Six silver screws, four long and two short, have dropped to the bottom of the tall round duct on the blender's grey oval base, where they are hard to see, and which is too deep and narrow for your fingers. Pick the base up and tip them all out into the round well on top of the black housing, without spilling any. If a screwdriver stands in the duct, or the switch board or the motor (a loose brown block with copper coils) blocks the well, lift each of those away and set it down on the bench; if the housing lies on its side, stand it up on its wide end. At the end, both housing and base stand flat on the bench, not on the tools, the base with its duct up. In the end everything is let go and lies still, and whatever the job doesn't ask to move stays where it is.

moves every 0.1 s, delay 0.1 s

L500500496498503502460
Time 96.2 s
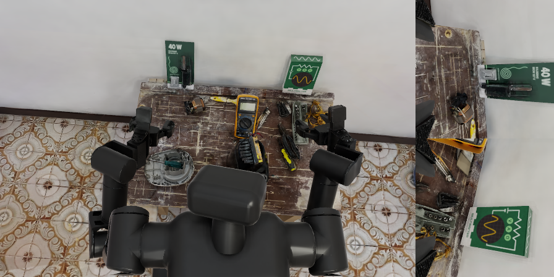C567 R596775387480559578597501525083e586767272 L454777386512561578599501484082e428764271

L500499492496507503460
L499496485492514507460
L498495478489520510474e431455531
L495494474486524513490e422435535
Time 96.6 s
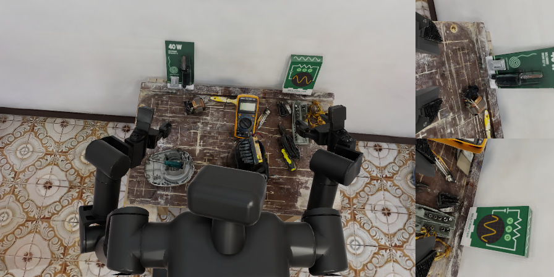C567 R596775387480559578597501525083e586767272 L456777380519569570595505469045e419758276

L494495472485525514500
L496496472485525514500
L496496472486525514500e465426533
L495496472486525514500e477427531
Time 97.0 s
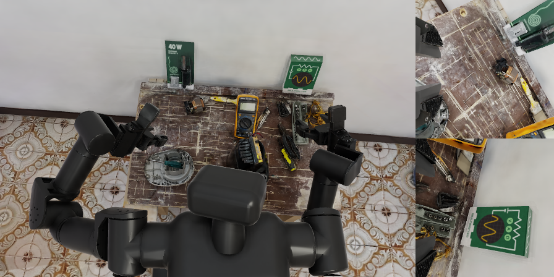C567 R596775387480559578597501525083e586767272 L456776368527586543576508436039e395732289

L493495474486524515500
L494495474487525515500
L494494474487525514500
L494494475488524514500
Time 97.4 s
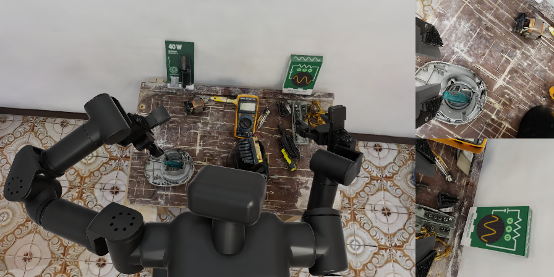C567 R596775387480559578597501525083e586767272 L455775355522597513547501412039e390708301

L495494477488524513500
L497496483492518510500
L496498490496511507500
L499499495498505503500
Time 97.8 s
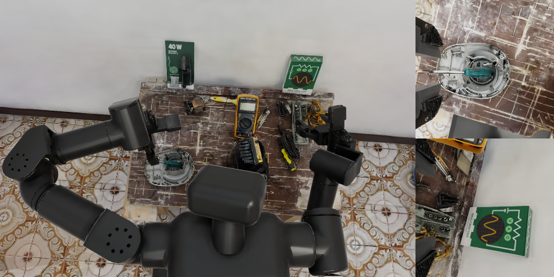C567 R596775387480559578597501525083e586767272 L454773346509599493521491403039e393695309

Le502491503
Le501494502
hold
hold
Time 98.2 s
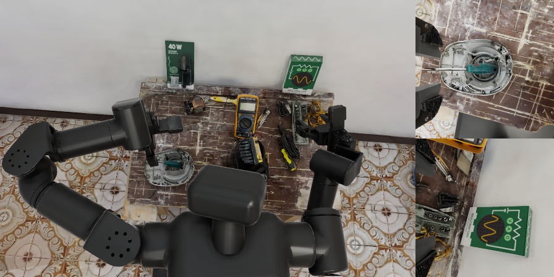C567 R596775387480559578597501525083e586767272 L454773345507599491519490402039e394692310

hold
L501505500
L502511500500500501500
L502522498499500502500
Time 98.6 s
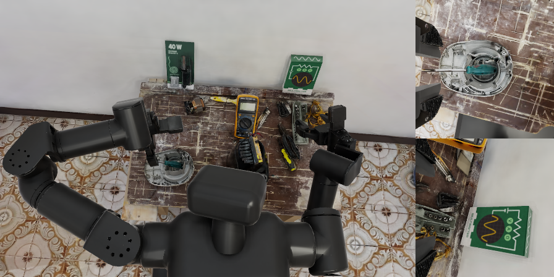C567 R596775387480559578597501525083e586767272 L454774346506599492519491402039e394693310

L502530497498500502500
L501529495e506507507
L501526495e504504505
L500517496
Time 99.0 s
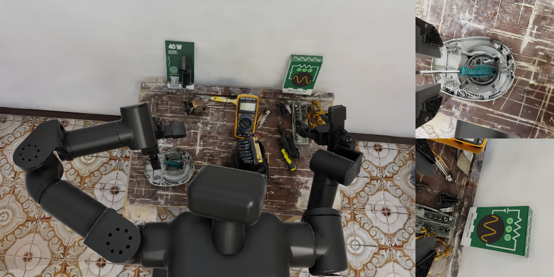C567 R596775387480559578597501525083e586767272 L455785345504599491519490402039e396697313

L500511498
L501505498
L500502499
hold
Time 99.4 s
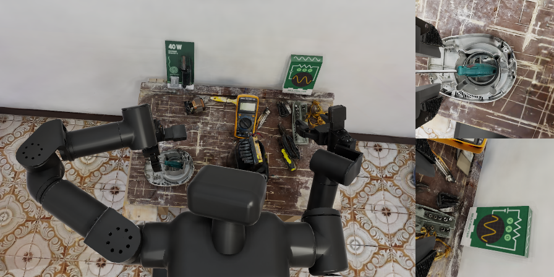C567 R596775387480559578597501525083e586767272 L455788344504599490519490402039e397698313

hold
L500501499500500501462
L500501499500500501462
L501500499500500500472
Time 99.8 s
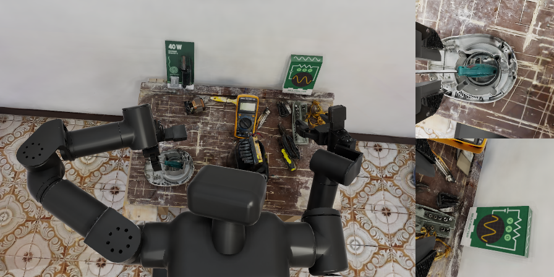C567 R596775387480559578597501525083e586767272 L455789344504599490519490402019e397698313

L500500500500500500491
hold
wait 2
L497494500
L495489500
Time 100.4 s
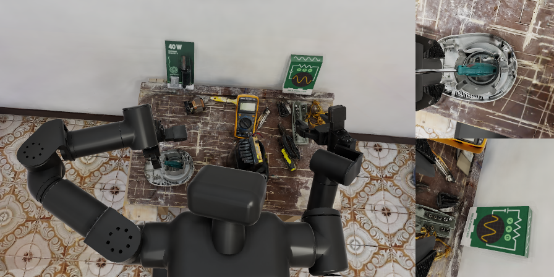C567 R596775387480559578597501525083e586767272 L455788344504599490519489402005e397697313

L489475502
L485465501
L482458504
L480456504502499499496e486469477
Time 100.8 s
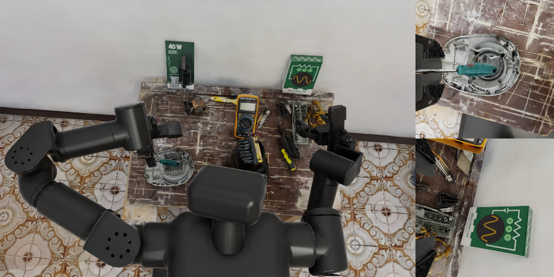C567 R596775387480559578597501525083e586767272 L451778343504599489519488402005e393692308

L487473520507494489496e477488462
L492491535512489480496
L495516540512486476496
L499531541512486474496
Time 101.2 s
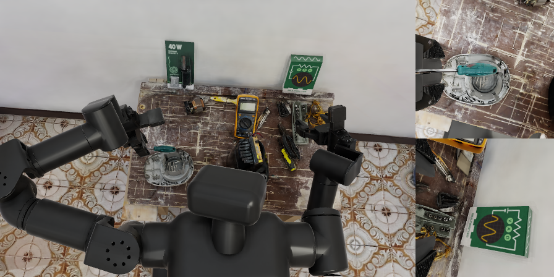C567 R596775387480559578597501525083e586767272 L447770353523597503526496404005e385689294

L500547534509487475496
L498556530508488477496
L499562525506489480496
L498564522505490482496
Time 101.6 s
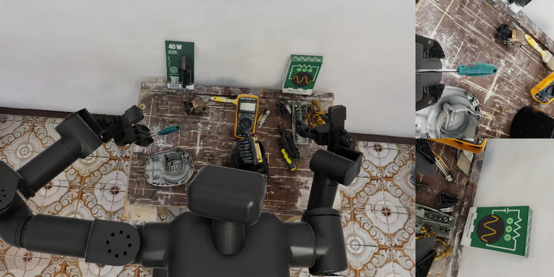C567 R596775387480559578597501525083e586767272 L447787370552581526542502409005e382698285

L499559512503494489496
L497556503501497495496
L500538500e508521512
L500525497e505515505
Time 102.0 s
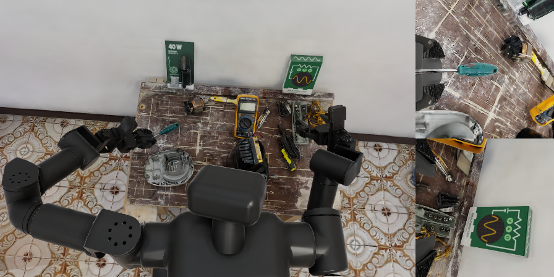C567 R596775387480559578597501525083e586767272 L447808376561571535549501413005e385706291

L501509500
L501502500
hold
hold
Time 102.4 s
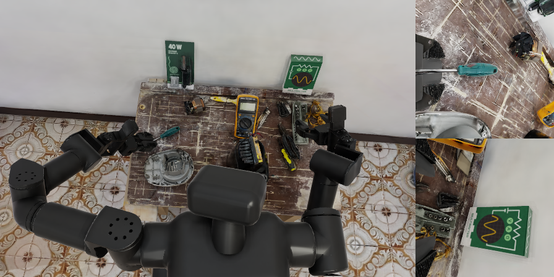C567 R596775387480559578597501525083e586767272 L447812375561571535549500413005e386709293

hold
L501502501
L500506500
L500507500
L500508499
L501508499
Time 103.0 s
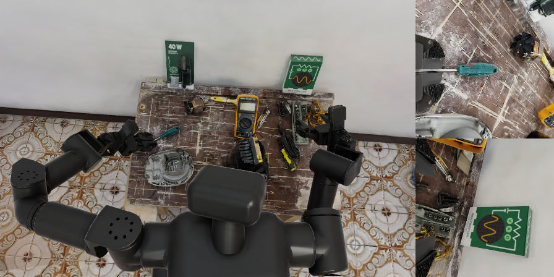C567 R596775387480559578597501525083e586767272 L447814375561571535549501413005e387710293

L501508498
L499510497
L500500500500500500496
L500500500
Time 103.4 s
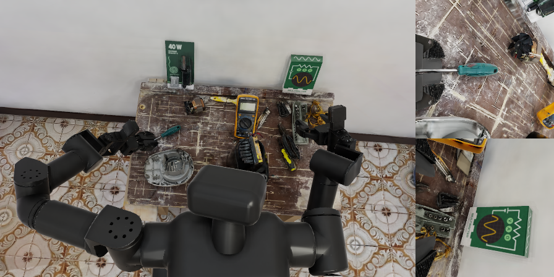C567 R596775387480559578597501525083e586767272 L448814377562570536549501413005e387711294

L500500500
hold
hold
hold
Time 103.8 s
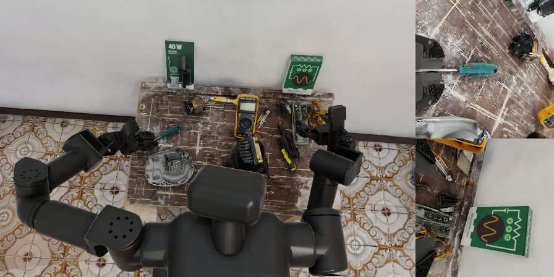C567 R596775387480559578597501525083e586767272 L447814377562570536549501413005e387711294

R497499498500496498500 L500500500500500500522
R493499496501492496500 L500500500500500500522
R486498492501482491500 L500500500500500500519
R480498489501475487500 L500500500500500500508
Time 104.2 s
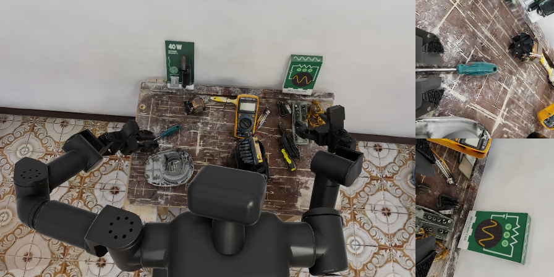C567 R593774386475559577594496534083e589766270 L447814377562570536549501413021e387711294

R480498487502472485500 L498493499
R477499485502470485500e538483481 L496487498
R479499485502471485500e538480487 L492474497
R480499485502471484500 L490464496
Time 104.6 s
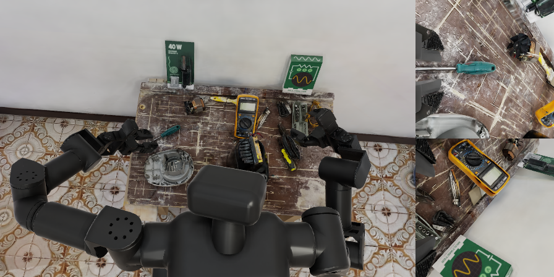C567 R584772381457563565570477568083e603760264 L447811375562570535549501413026e386709292

R478500485501470485500 L491468499
R478499486501470485500 L493477500
R478498487502471485500 L497489499
R478497487502470485500 L498496501
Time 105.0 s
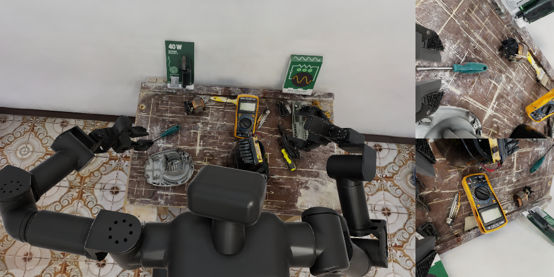C567 R575771375448571547528463588083e616752265 L444800374562570535549501413026e383704286

R477497487502470485500
R478496488503470484500
R477497487503470485500
R478496487502470485500
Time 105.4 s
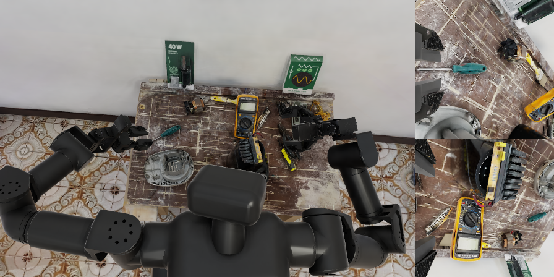C567 R566770369448581527480458588083e624743273 L444800374562570536549501413026e383704285

R478496487502470485500
R478495489503470485500e509475537
R478496489502470485500e505476539
R479496488502470484500
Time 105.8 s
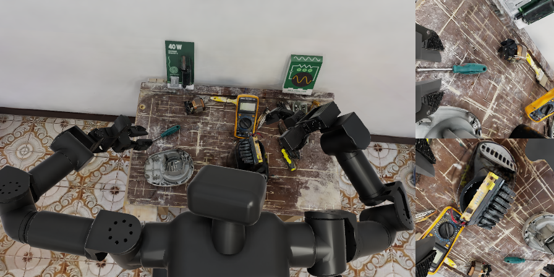C567 R557768363459591510436464568083e627736287 L443800374562570536549501413026e383704285

R477496488503470485500
R476495489503469486500e486489540
R477495489503469485500e487479542
R478495489503470485500
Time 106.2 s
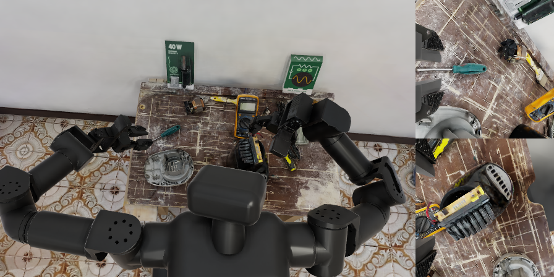C567 R549767357478597500408479532083e622730303 L443800374562570536549501413026e383704285

R477496489502471485500
R480496490502472485500e485456542
R487497493502479489500
R493498496502486492500
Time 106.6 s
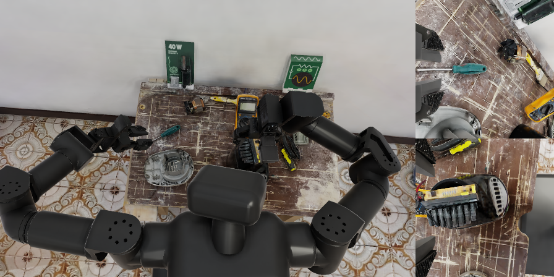C567 R540765352497600498400497493083e616718318 L444800374562570536549501413026e383704285

R496500498501494496500e495487509
R498499500
hold
hold
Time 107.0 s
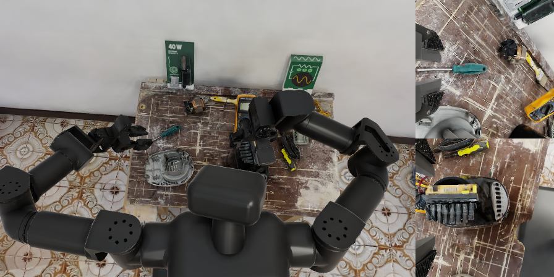C567 R539765351503600500401503484083e613713322 L444800374562570536549501413026e383704285

hold
R502506500
R502512500500500501500
R503524500
R504533501e505496497
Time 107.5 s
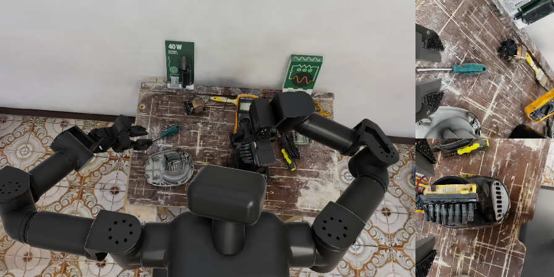C567 R539768352502600501401502484083e614713321 L444800374562570536549501413026e383704285

R503533499e504492499
R505526501
R502518500
R501512499
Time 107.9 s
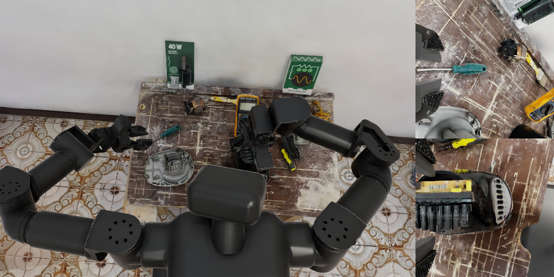C567 R540779352502600500401502485083e615713321 L444800374562570536549501413026e383704285

R500506499e501494501
R499503499e501493501
hold
hold
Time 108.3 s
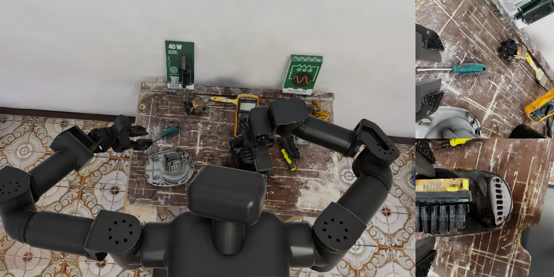C567 R540782352502600500401502484083e615712321 L444800374562570536549501413026e383704285

hold
hold
R500500500500500501460
R500500500500500501460
R501500500500499500460
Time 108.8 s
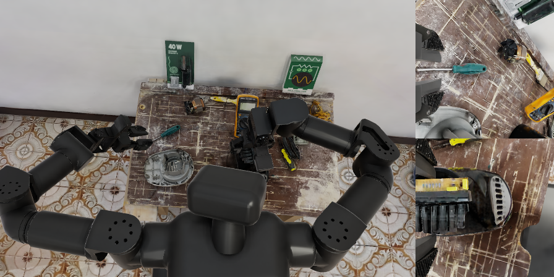C567 R540781352501600500401501484074e615712321 L444800374562570536549501413026e383704285

R502499500500499500460
R500499500500500500460
R500499500500500500460
R500493500
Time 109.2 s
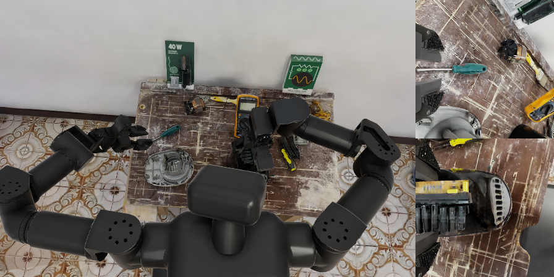C567 R540781352501600500401501484069e616712320 L443800374562570536549501413026e383704285

R499488500
R511480498501506500490
R523475495501511500490e523479483
R541486489501519501490e536479464
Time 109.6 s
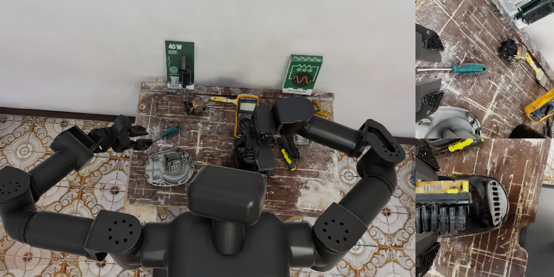C567 R543775351501600499401501489069e619709317 L443800374562570536549501413026e383704285

R553500484501524501490
R561510478500527500490
R558511477500528500490
R554514477500529500490
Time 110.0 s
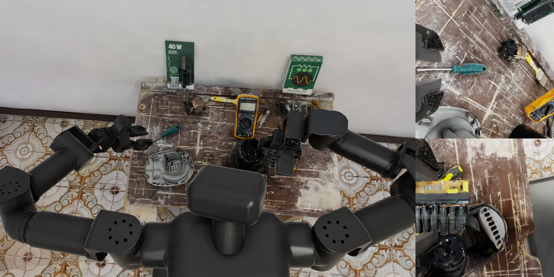C567 R565775345500600500403500525069e635702298 L443800374562570536549501413026e383704285

R551517477500530501490
R542525476500530501490
R537530476500531500490
R526536475499530501490
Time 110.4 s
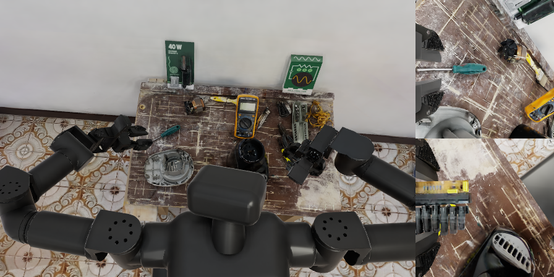C567 R586783338499600502424498565069e642697277 L443800374562570536549501413026e383704285

R522539476499530501490
R517543475499530500490
R516546475499530500490
R508546480499520501490
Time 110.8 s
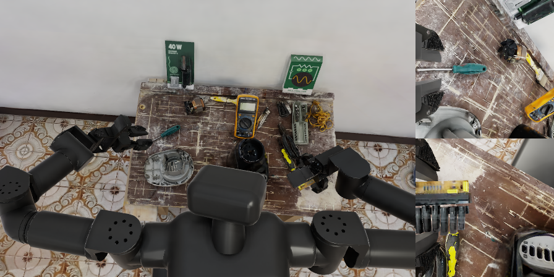C567 R595799331499600503460497592069e643697270 L443800374562570536549501413026e383704285

R505545487499511500490
R502533494499505500490
R501521496
R500509499
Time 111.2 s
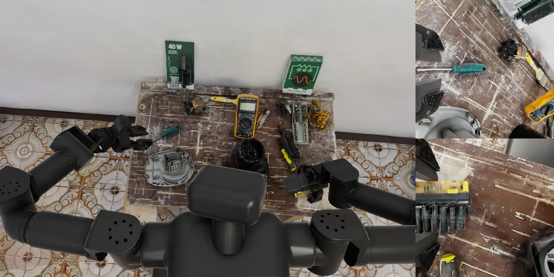C567 R597814326499600503474497597069e643701273 L443800374562570536549501413026e383704285

R500504499
hold
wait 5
R500502500
R500505500
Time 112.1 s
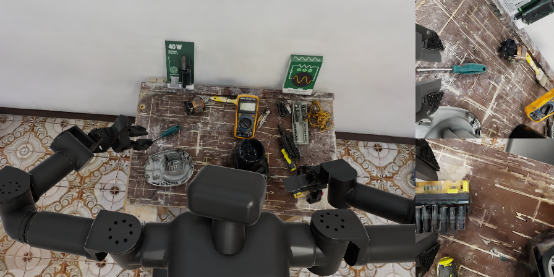C567 R597816326499600502475497597069e643702274 L443800374562570536549501413026e383704285

R500506500
R500504500
R500504500
R499506499
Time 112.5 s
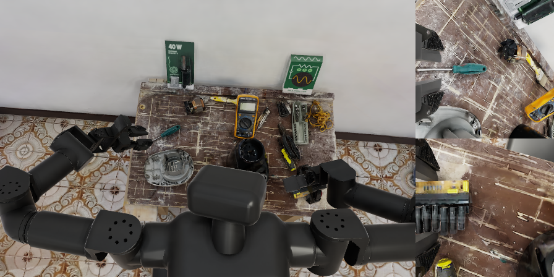C567 R597818326499600503475497597069e642703275 L443800374562570536549501413026e383704285

R499507499
R500504499
R500500500
hold
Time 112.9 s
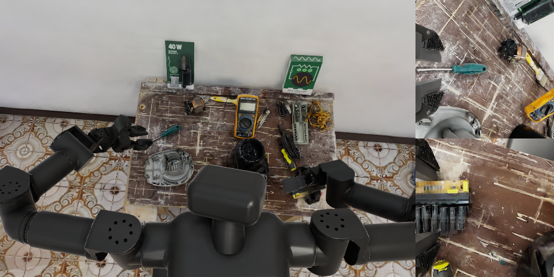C567 R597819326499600502474497597070e642703275 L443800374562570536549501413026e383704285

R500499500
R500498500
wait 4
R501499500500500500514 L504494497500502500512
R501499500500500500514 L507488494500503500512
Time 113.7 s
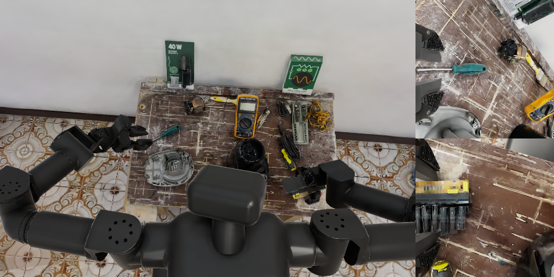C567 R597819326499600502474498597070e642703275 L444800374562570535549501413028e383704285

R500500500500500500512 L512480492500505501509
R499500501500500500506 L515476490500506502500
R499493500 L520468487500508502500
R499485500 L523464484500510502500
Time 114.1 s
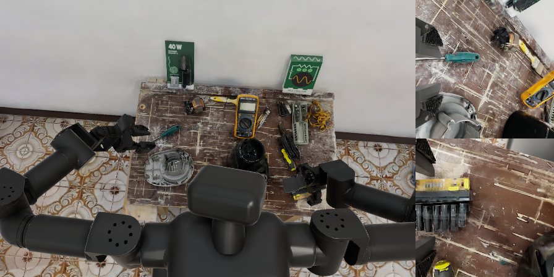C567 R597818326499600502474498597083e642703274 L449793369563572529542500409037e382702283

R503468502 L528472481500512502500
R504454503 L532482477500514503500
R517452515 L530491477500513503500
R528457524 L527493481500512503500
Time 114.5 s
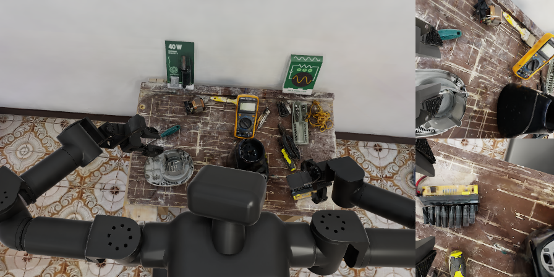C567 R599805326499600501474499597083e643697269 L460784361564574517526500403038e381700282

R531470525 L520498485499509502500
R523481519 L517500489500507501500
R511492508 L508501494500503501500
R505498503 L503501497
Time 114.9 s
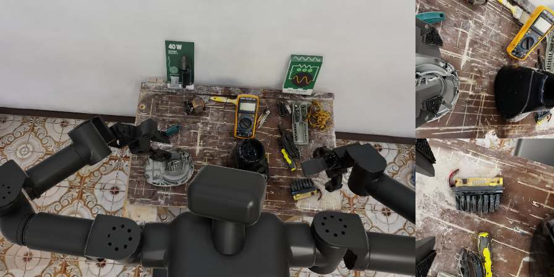C567 R608794334499600502474498597083e644693264 L468783356564576510515500401038e382700285

hold
hold
hold
L502504500
L503508500
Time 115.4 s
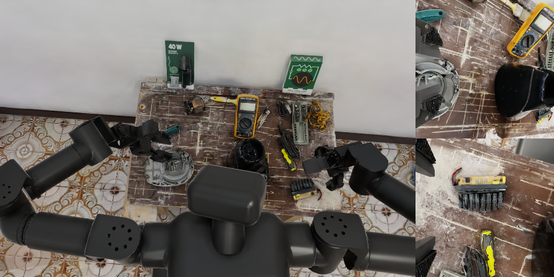C567 R608793335499600502474497597083e644693264 L468783355564576509514500401038e382700286

L505518499
L506527499
L506531498499502500500
L506530498
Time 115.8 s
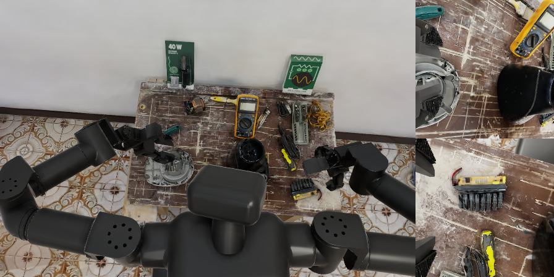C567 R608794335499600502474498597083e644693264 L470790356564576510514501401038e384702289

L504522498
L503515497
L501508499
L501503499
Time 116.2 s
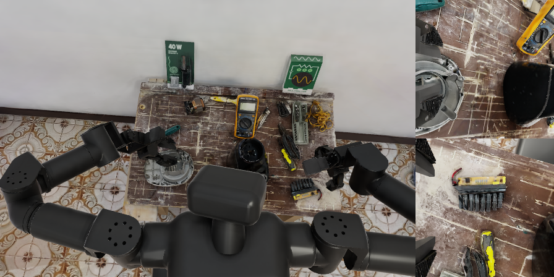C567 R608794335499600502475498597083e644693264 L472798356564576508513500401038e385704293

hold
hold
hold
L500501500500500500463
L500501500500500500463
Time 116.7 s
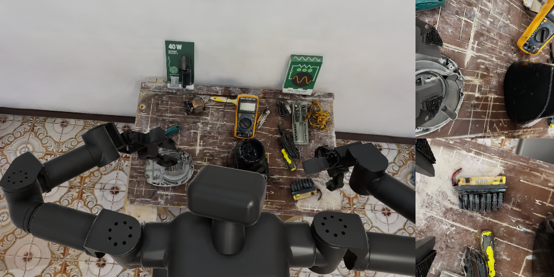C567 R608794335499600502475498597083e644693264 L472798355564576508513500401033e385704293

L500501500500500500472
L500500500500500500492
L499501500500500500493
L500501500500500500493
L500501500500500500493
L499494500
L499487500
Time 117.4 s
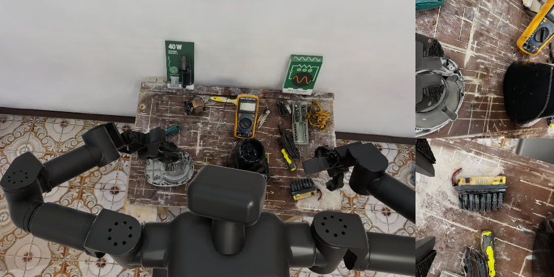C567 R608794335499600502475498597083e644693264 L472798355564576508513500401008e385704293

L507470503504502500493
L516455507507504499493
L535450514515510498493
L548454519522515498493
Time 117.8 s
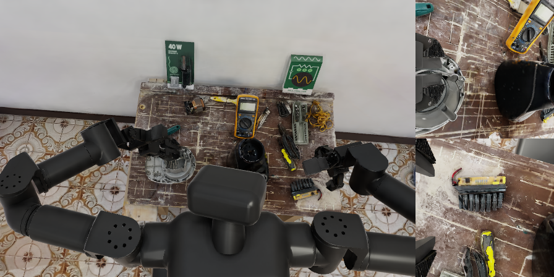C567 R608794335499600502475498597083e644693264 L476787357564576510508507401008e385702292

L557456519525518498493
L557456518525517498493
L556456519525517498493
L556456518525518499493e519503529
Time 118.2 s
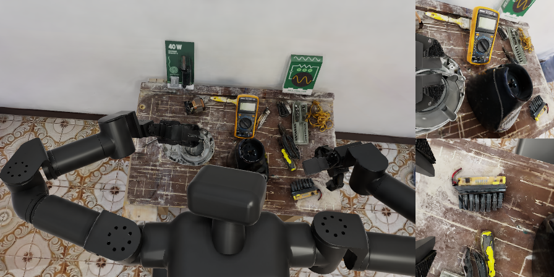C567 R608794335499600502475498597083e644693264 L496771365568571520486540409008e389700301

L557457518525517499493e522505530
L558459517525517498493
L560463514525518498493
L561464513526518498493
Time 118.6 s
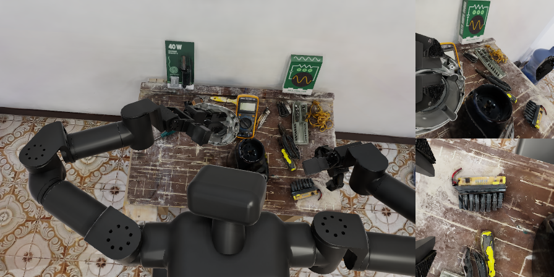C567 R608794335499600502475498597083e644693264 L519756373574562527466568435008e398701314

L564475504526518498493
L565487496527518498494
L559509482522516499494e537515523
L552523475518514500494e536521517
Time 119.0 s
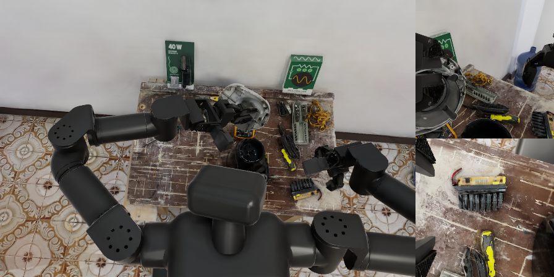C567 R608794335499600502475498597083e644693264 L544748375581551529455586475008e412701327

L535524478511509500494
L523516485507505500494
L509506496503502500494
L504501498
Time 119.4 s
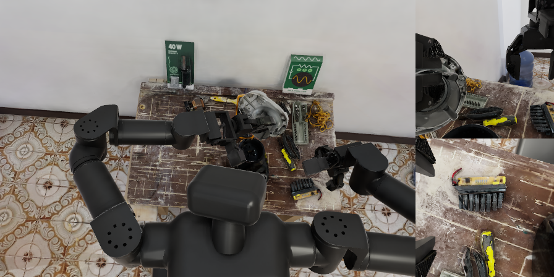C567 R608794335499600502475498597083e644693264 L558756368584547526453588494007e422707332

L500498502
L500497501
L501497501
L501497501
L501497501
L500498500
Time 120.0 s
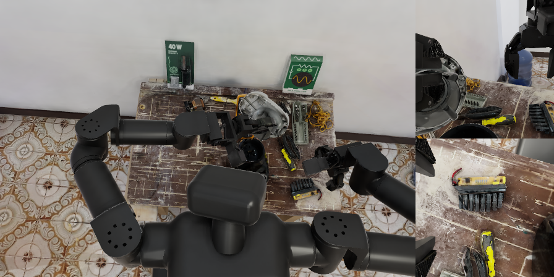C567 R608794335499600502475498597083e644693264 L558757368584547526453588494007e422707332

hold
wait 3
L498500496504499498494
L496501493508498496494
L490506482515498493494
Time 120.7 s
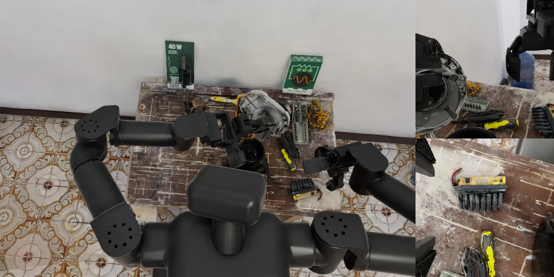C567 R608794335499600502475498597083e644693264 L558755368585543529455589498007e421708331

L486508475520497490494
L485510472521498488494
L487510474522499487494
L488510480520499488494
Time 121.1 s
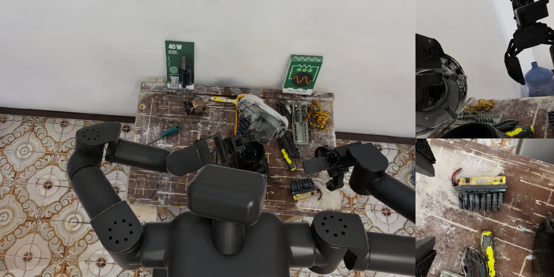C567 R608794335499600502475498597083e644693264 L554754360589518542469591526007e417717326

L490511481518500489494
L491509484517500489494
L492509485516500490494
L493508486515500491494
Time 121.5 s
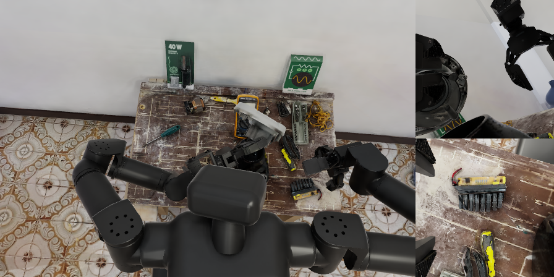C567 R608794335499600502475498597083e644693264 L550756354589491544484584552007e418729321

L494507487515500491495
L495507490511499493495
L497506493506499496495
L499503495503500498495
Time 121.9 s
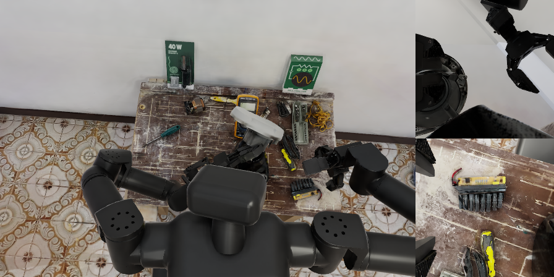C567 R608794335499600502475498597083e644693264 L548757350587473541492574567007e422737317

L500501497
hold
hold
hold
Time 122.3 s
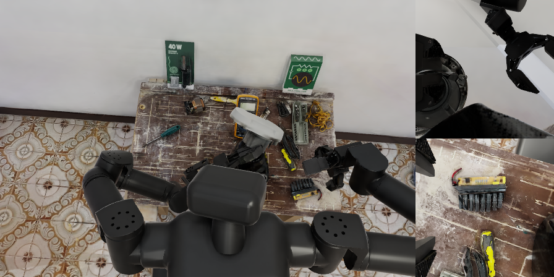C567 R608794335499600502475498597083e644693264 L547758349587471540492573568007e423738317

hold
hold
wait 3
L502498503496500502495
L503495505492500505495
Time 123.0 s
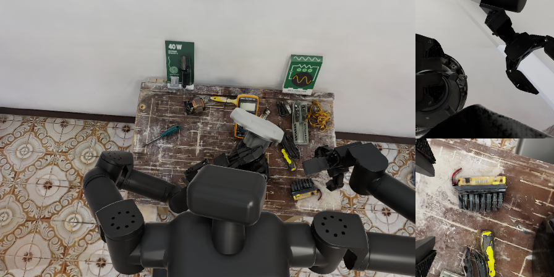C567 R608794335499600502475498597083e644693264 L548758349587472540492574567007e422737317

L505487511484500510495
L506482516478500513495
L496470524474498510495
L485465530472496508495
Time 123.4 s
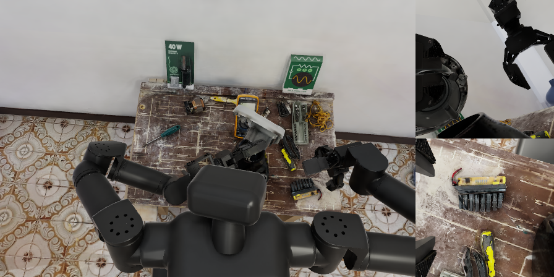C567 R608794335499600502475498597083e644693264 L549755354589498546480588544007e416727320

L470465533472492504495
L461466533472490500495
L457484524471489500495
L456496515472488500495
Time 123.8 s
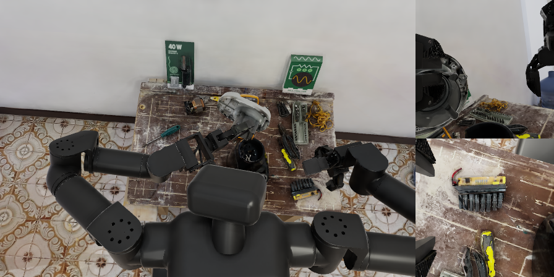C567 R608794335499600502475498597083e644693264 L536746365583524551473596499006e402712316

L457511505471489500495
L456517501470489500495
L455525497470489501495
L456528495470489501495
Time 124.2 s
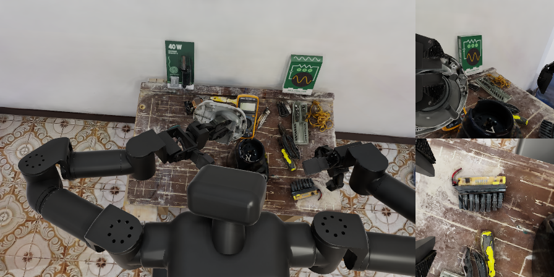C567 R608794335499600502475498597083e644693264 L518753366574546549477586454006e392707305

L456533493470488500495
L455534493470488500495e487500476
L455536491470488501495
L456536493470488501495
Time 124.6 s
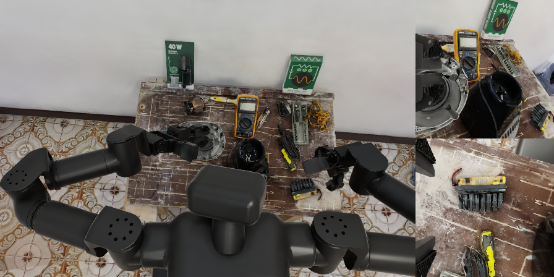C567 R608794335499600502475498597083e644693264 L500767362567565535488557418006e387706295

L455536492470488500495
L455536493470488500495
L460539493473489501495
L465541494476490501495
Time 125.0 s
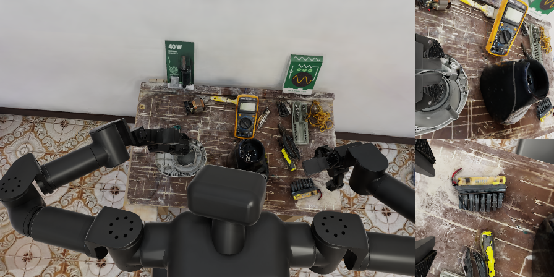C567 R608794335499600502475498597083e644693264 L482783358563576515503517402006e385706291

L481538495485495500495
L494533498495498499495
L502519497
L501509497
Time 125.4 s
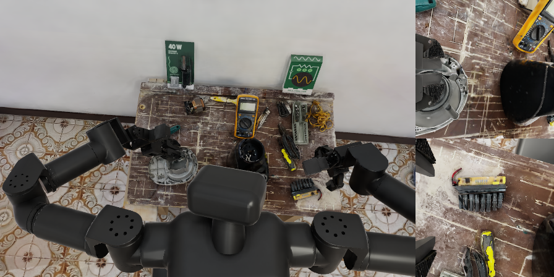C567 R608794335499600502475498597083e644693264 L475796357563578507510501400007e386709293

L499505498
L498505497
L498504497
L498504497
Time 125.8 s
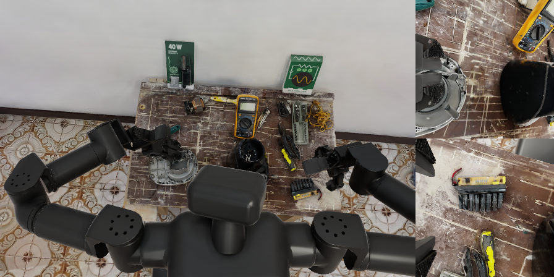C567 R608794335499600502475498597083e644693264 L475797357563577507510501400007e387709293

L498504497
L498504497
L498504497
L498504497
L498504497499500500533
L498504497499500500532
L499502498499500500527
L500499500500500500511
hold
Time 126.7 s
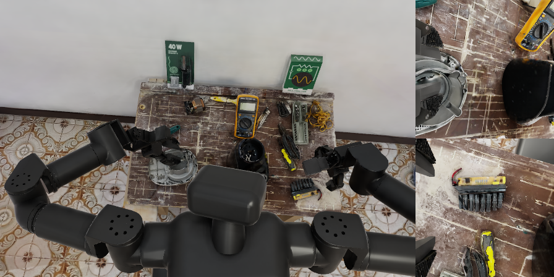C567 R608794335499600502475498597083e644693264 L475798356563578506510500400036e386710293

hold
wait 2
L499492500
L497486500
L493469501
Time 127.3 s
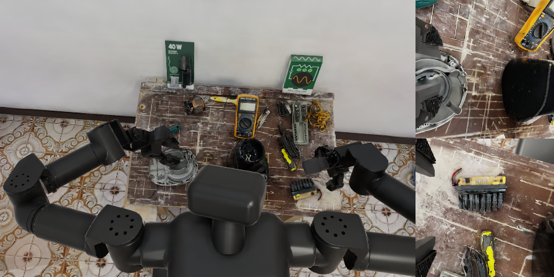C567 R608794335499600502475498597083e644693264 L474797356563578506510500400038e386708292

L489457502
L477456513
L466462520
L469477521
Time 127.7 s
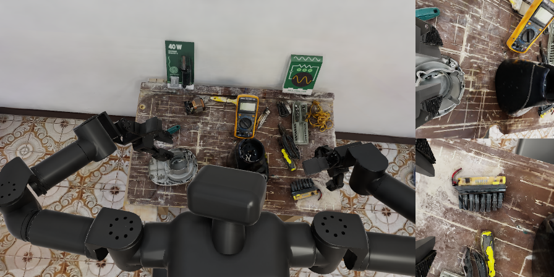C567 R608794335499600502475498597083e644693264 L467782357563578505509499400038e383703288

L477487517
L489496508
L496498505
L500499501
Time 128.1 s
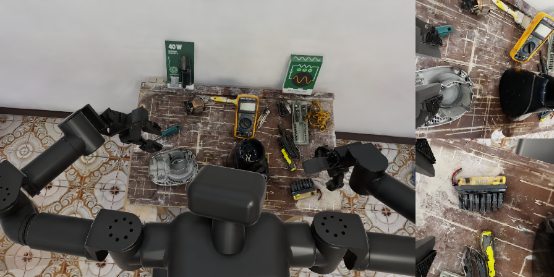C567 R608794335499600502475498597083e644693264 L459777362563578506510499401038e382701286

hold
hold
hold
hold
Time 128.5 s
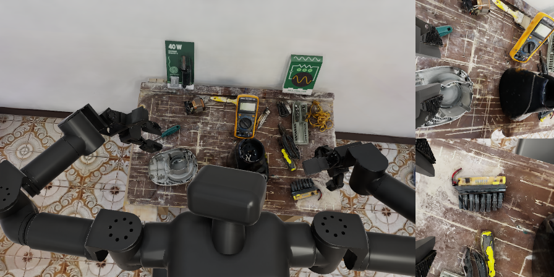C567 R608794335499600502475498597083e644693264 L459777362563578506510500400038e382701286

hold
hold
hold
hold
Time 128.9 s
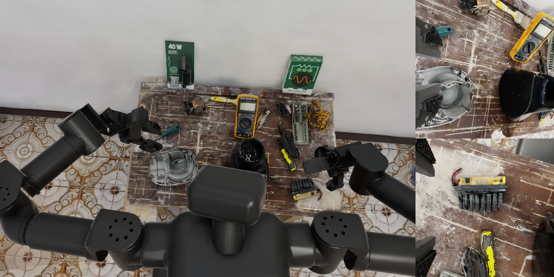C567 R608794335499600502475498597083e644693264 L459777362563578506510500400038e382701286

hold
hold
hold
hold
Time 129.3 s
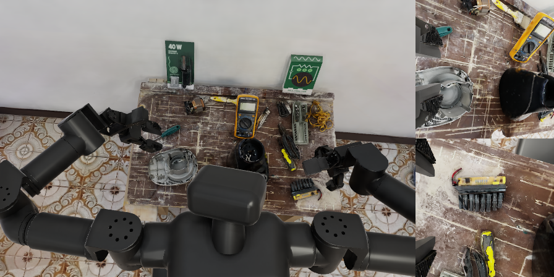C567 R608794335499600502475498597083e644693264 L459777362563578506510500400038e382701286

done
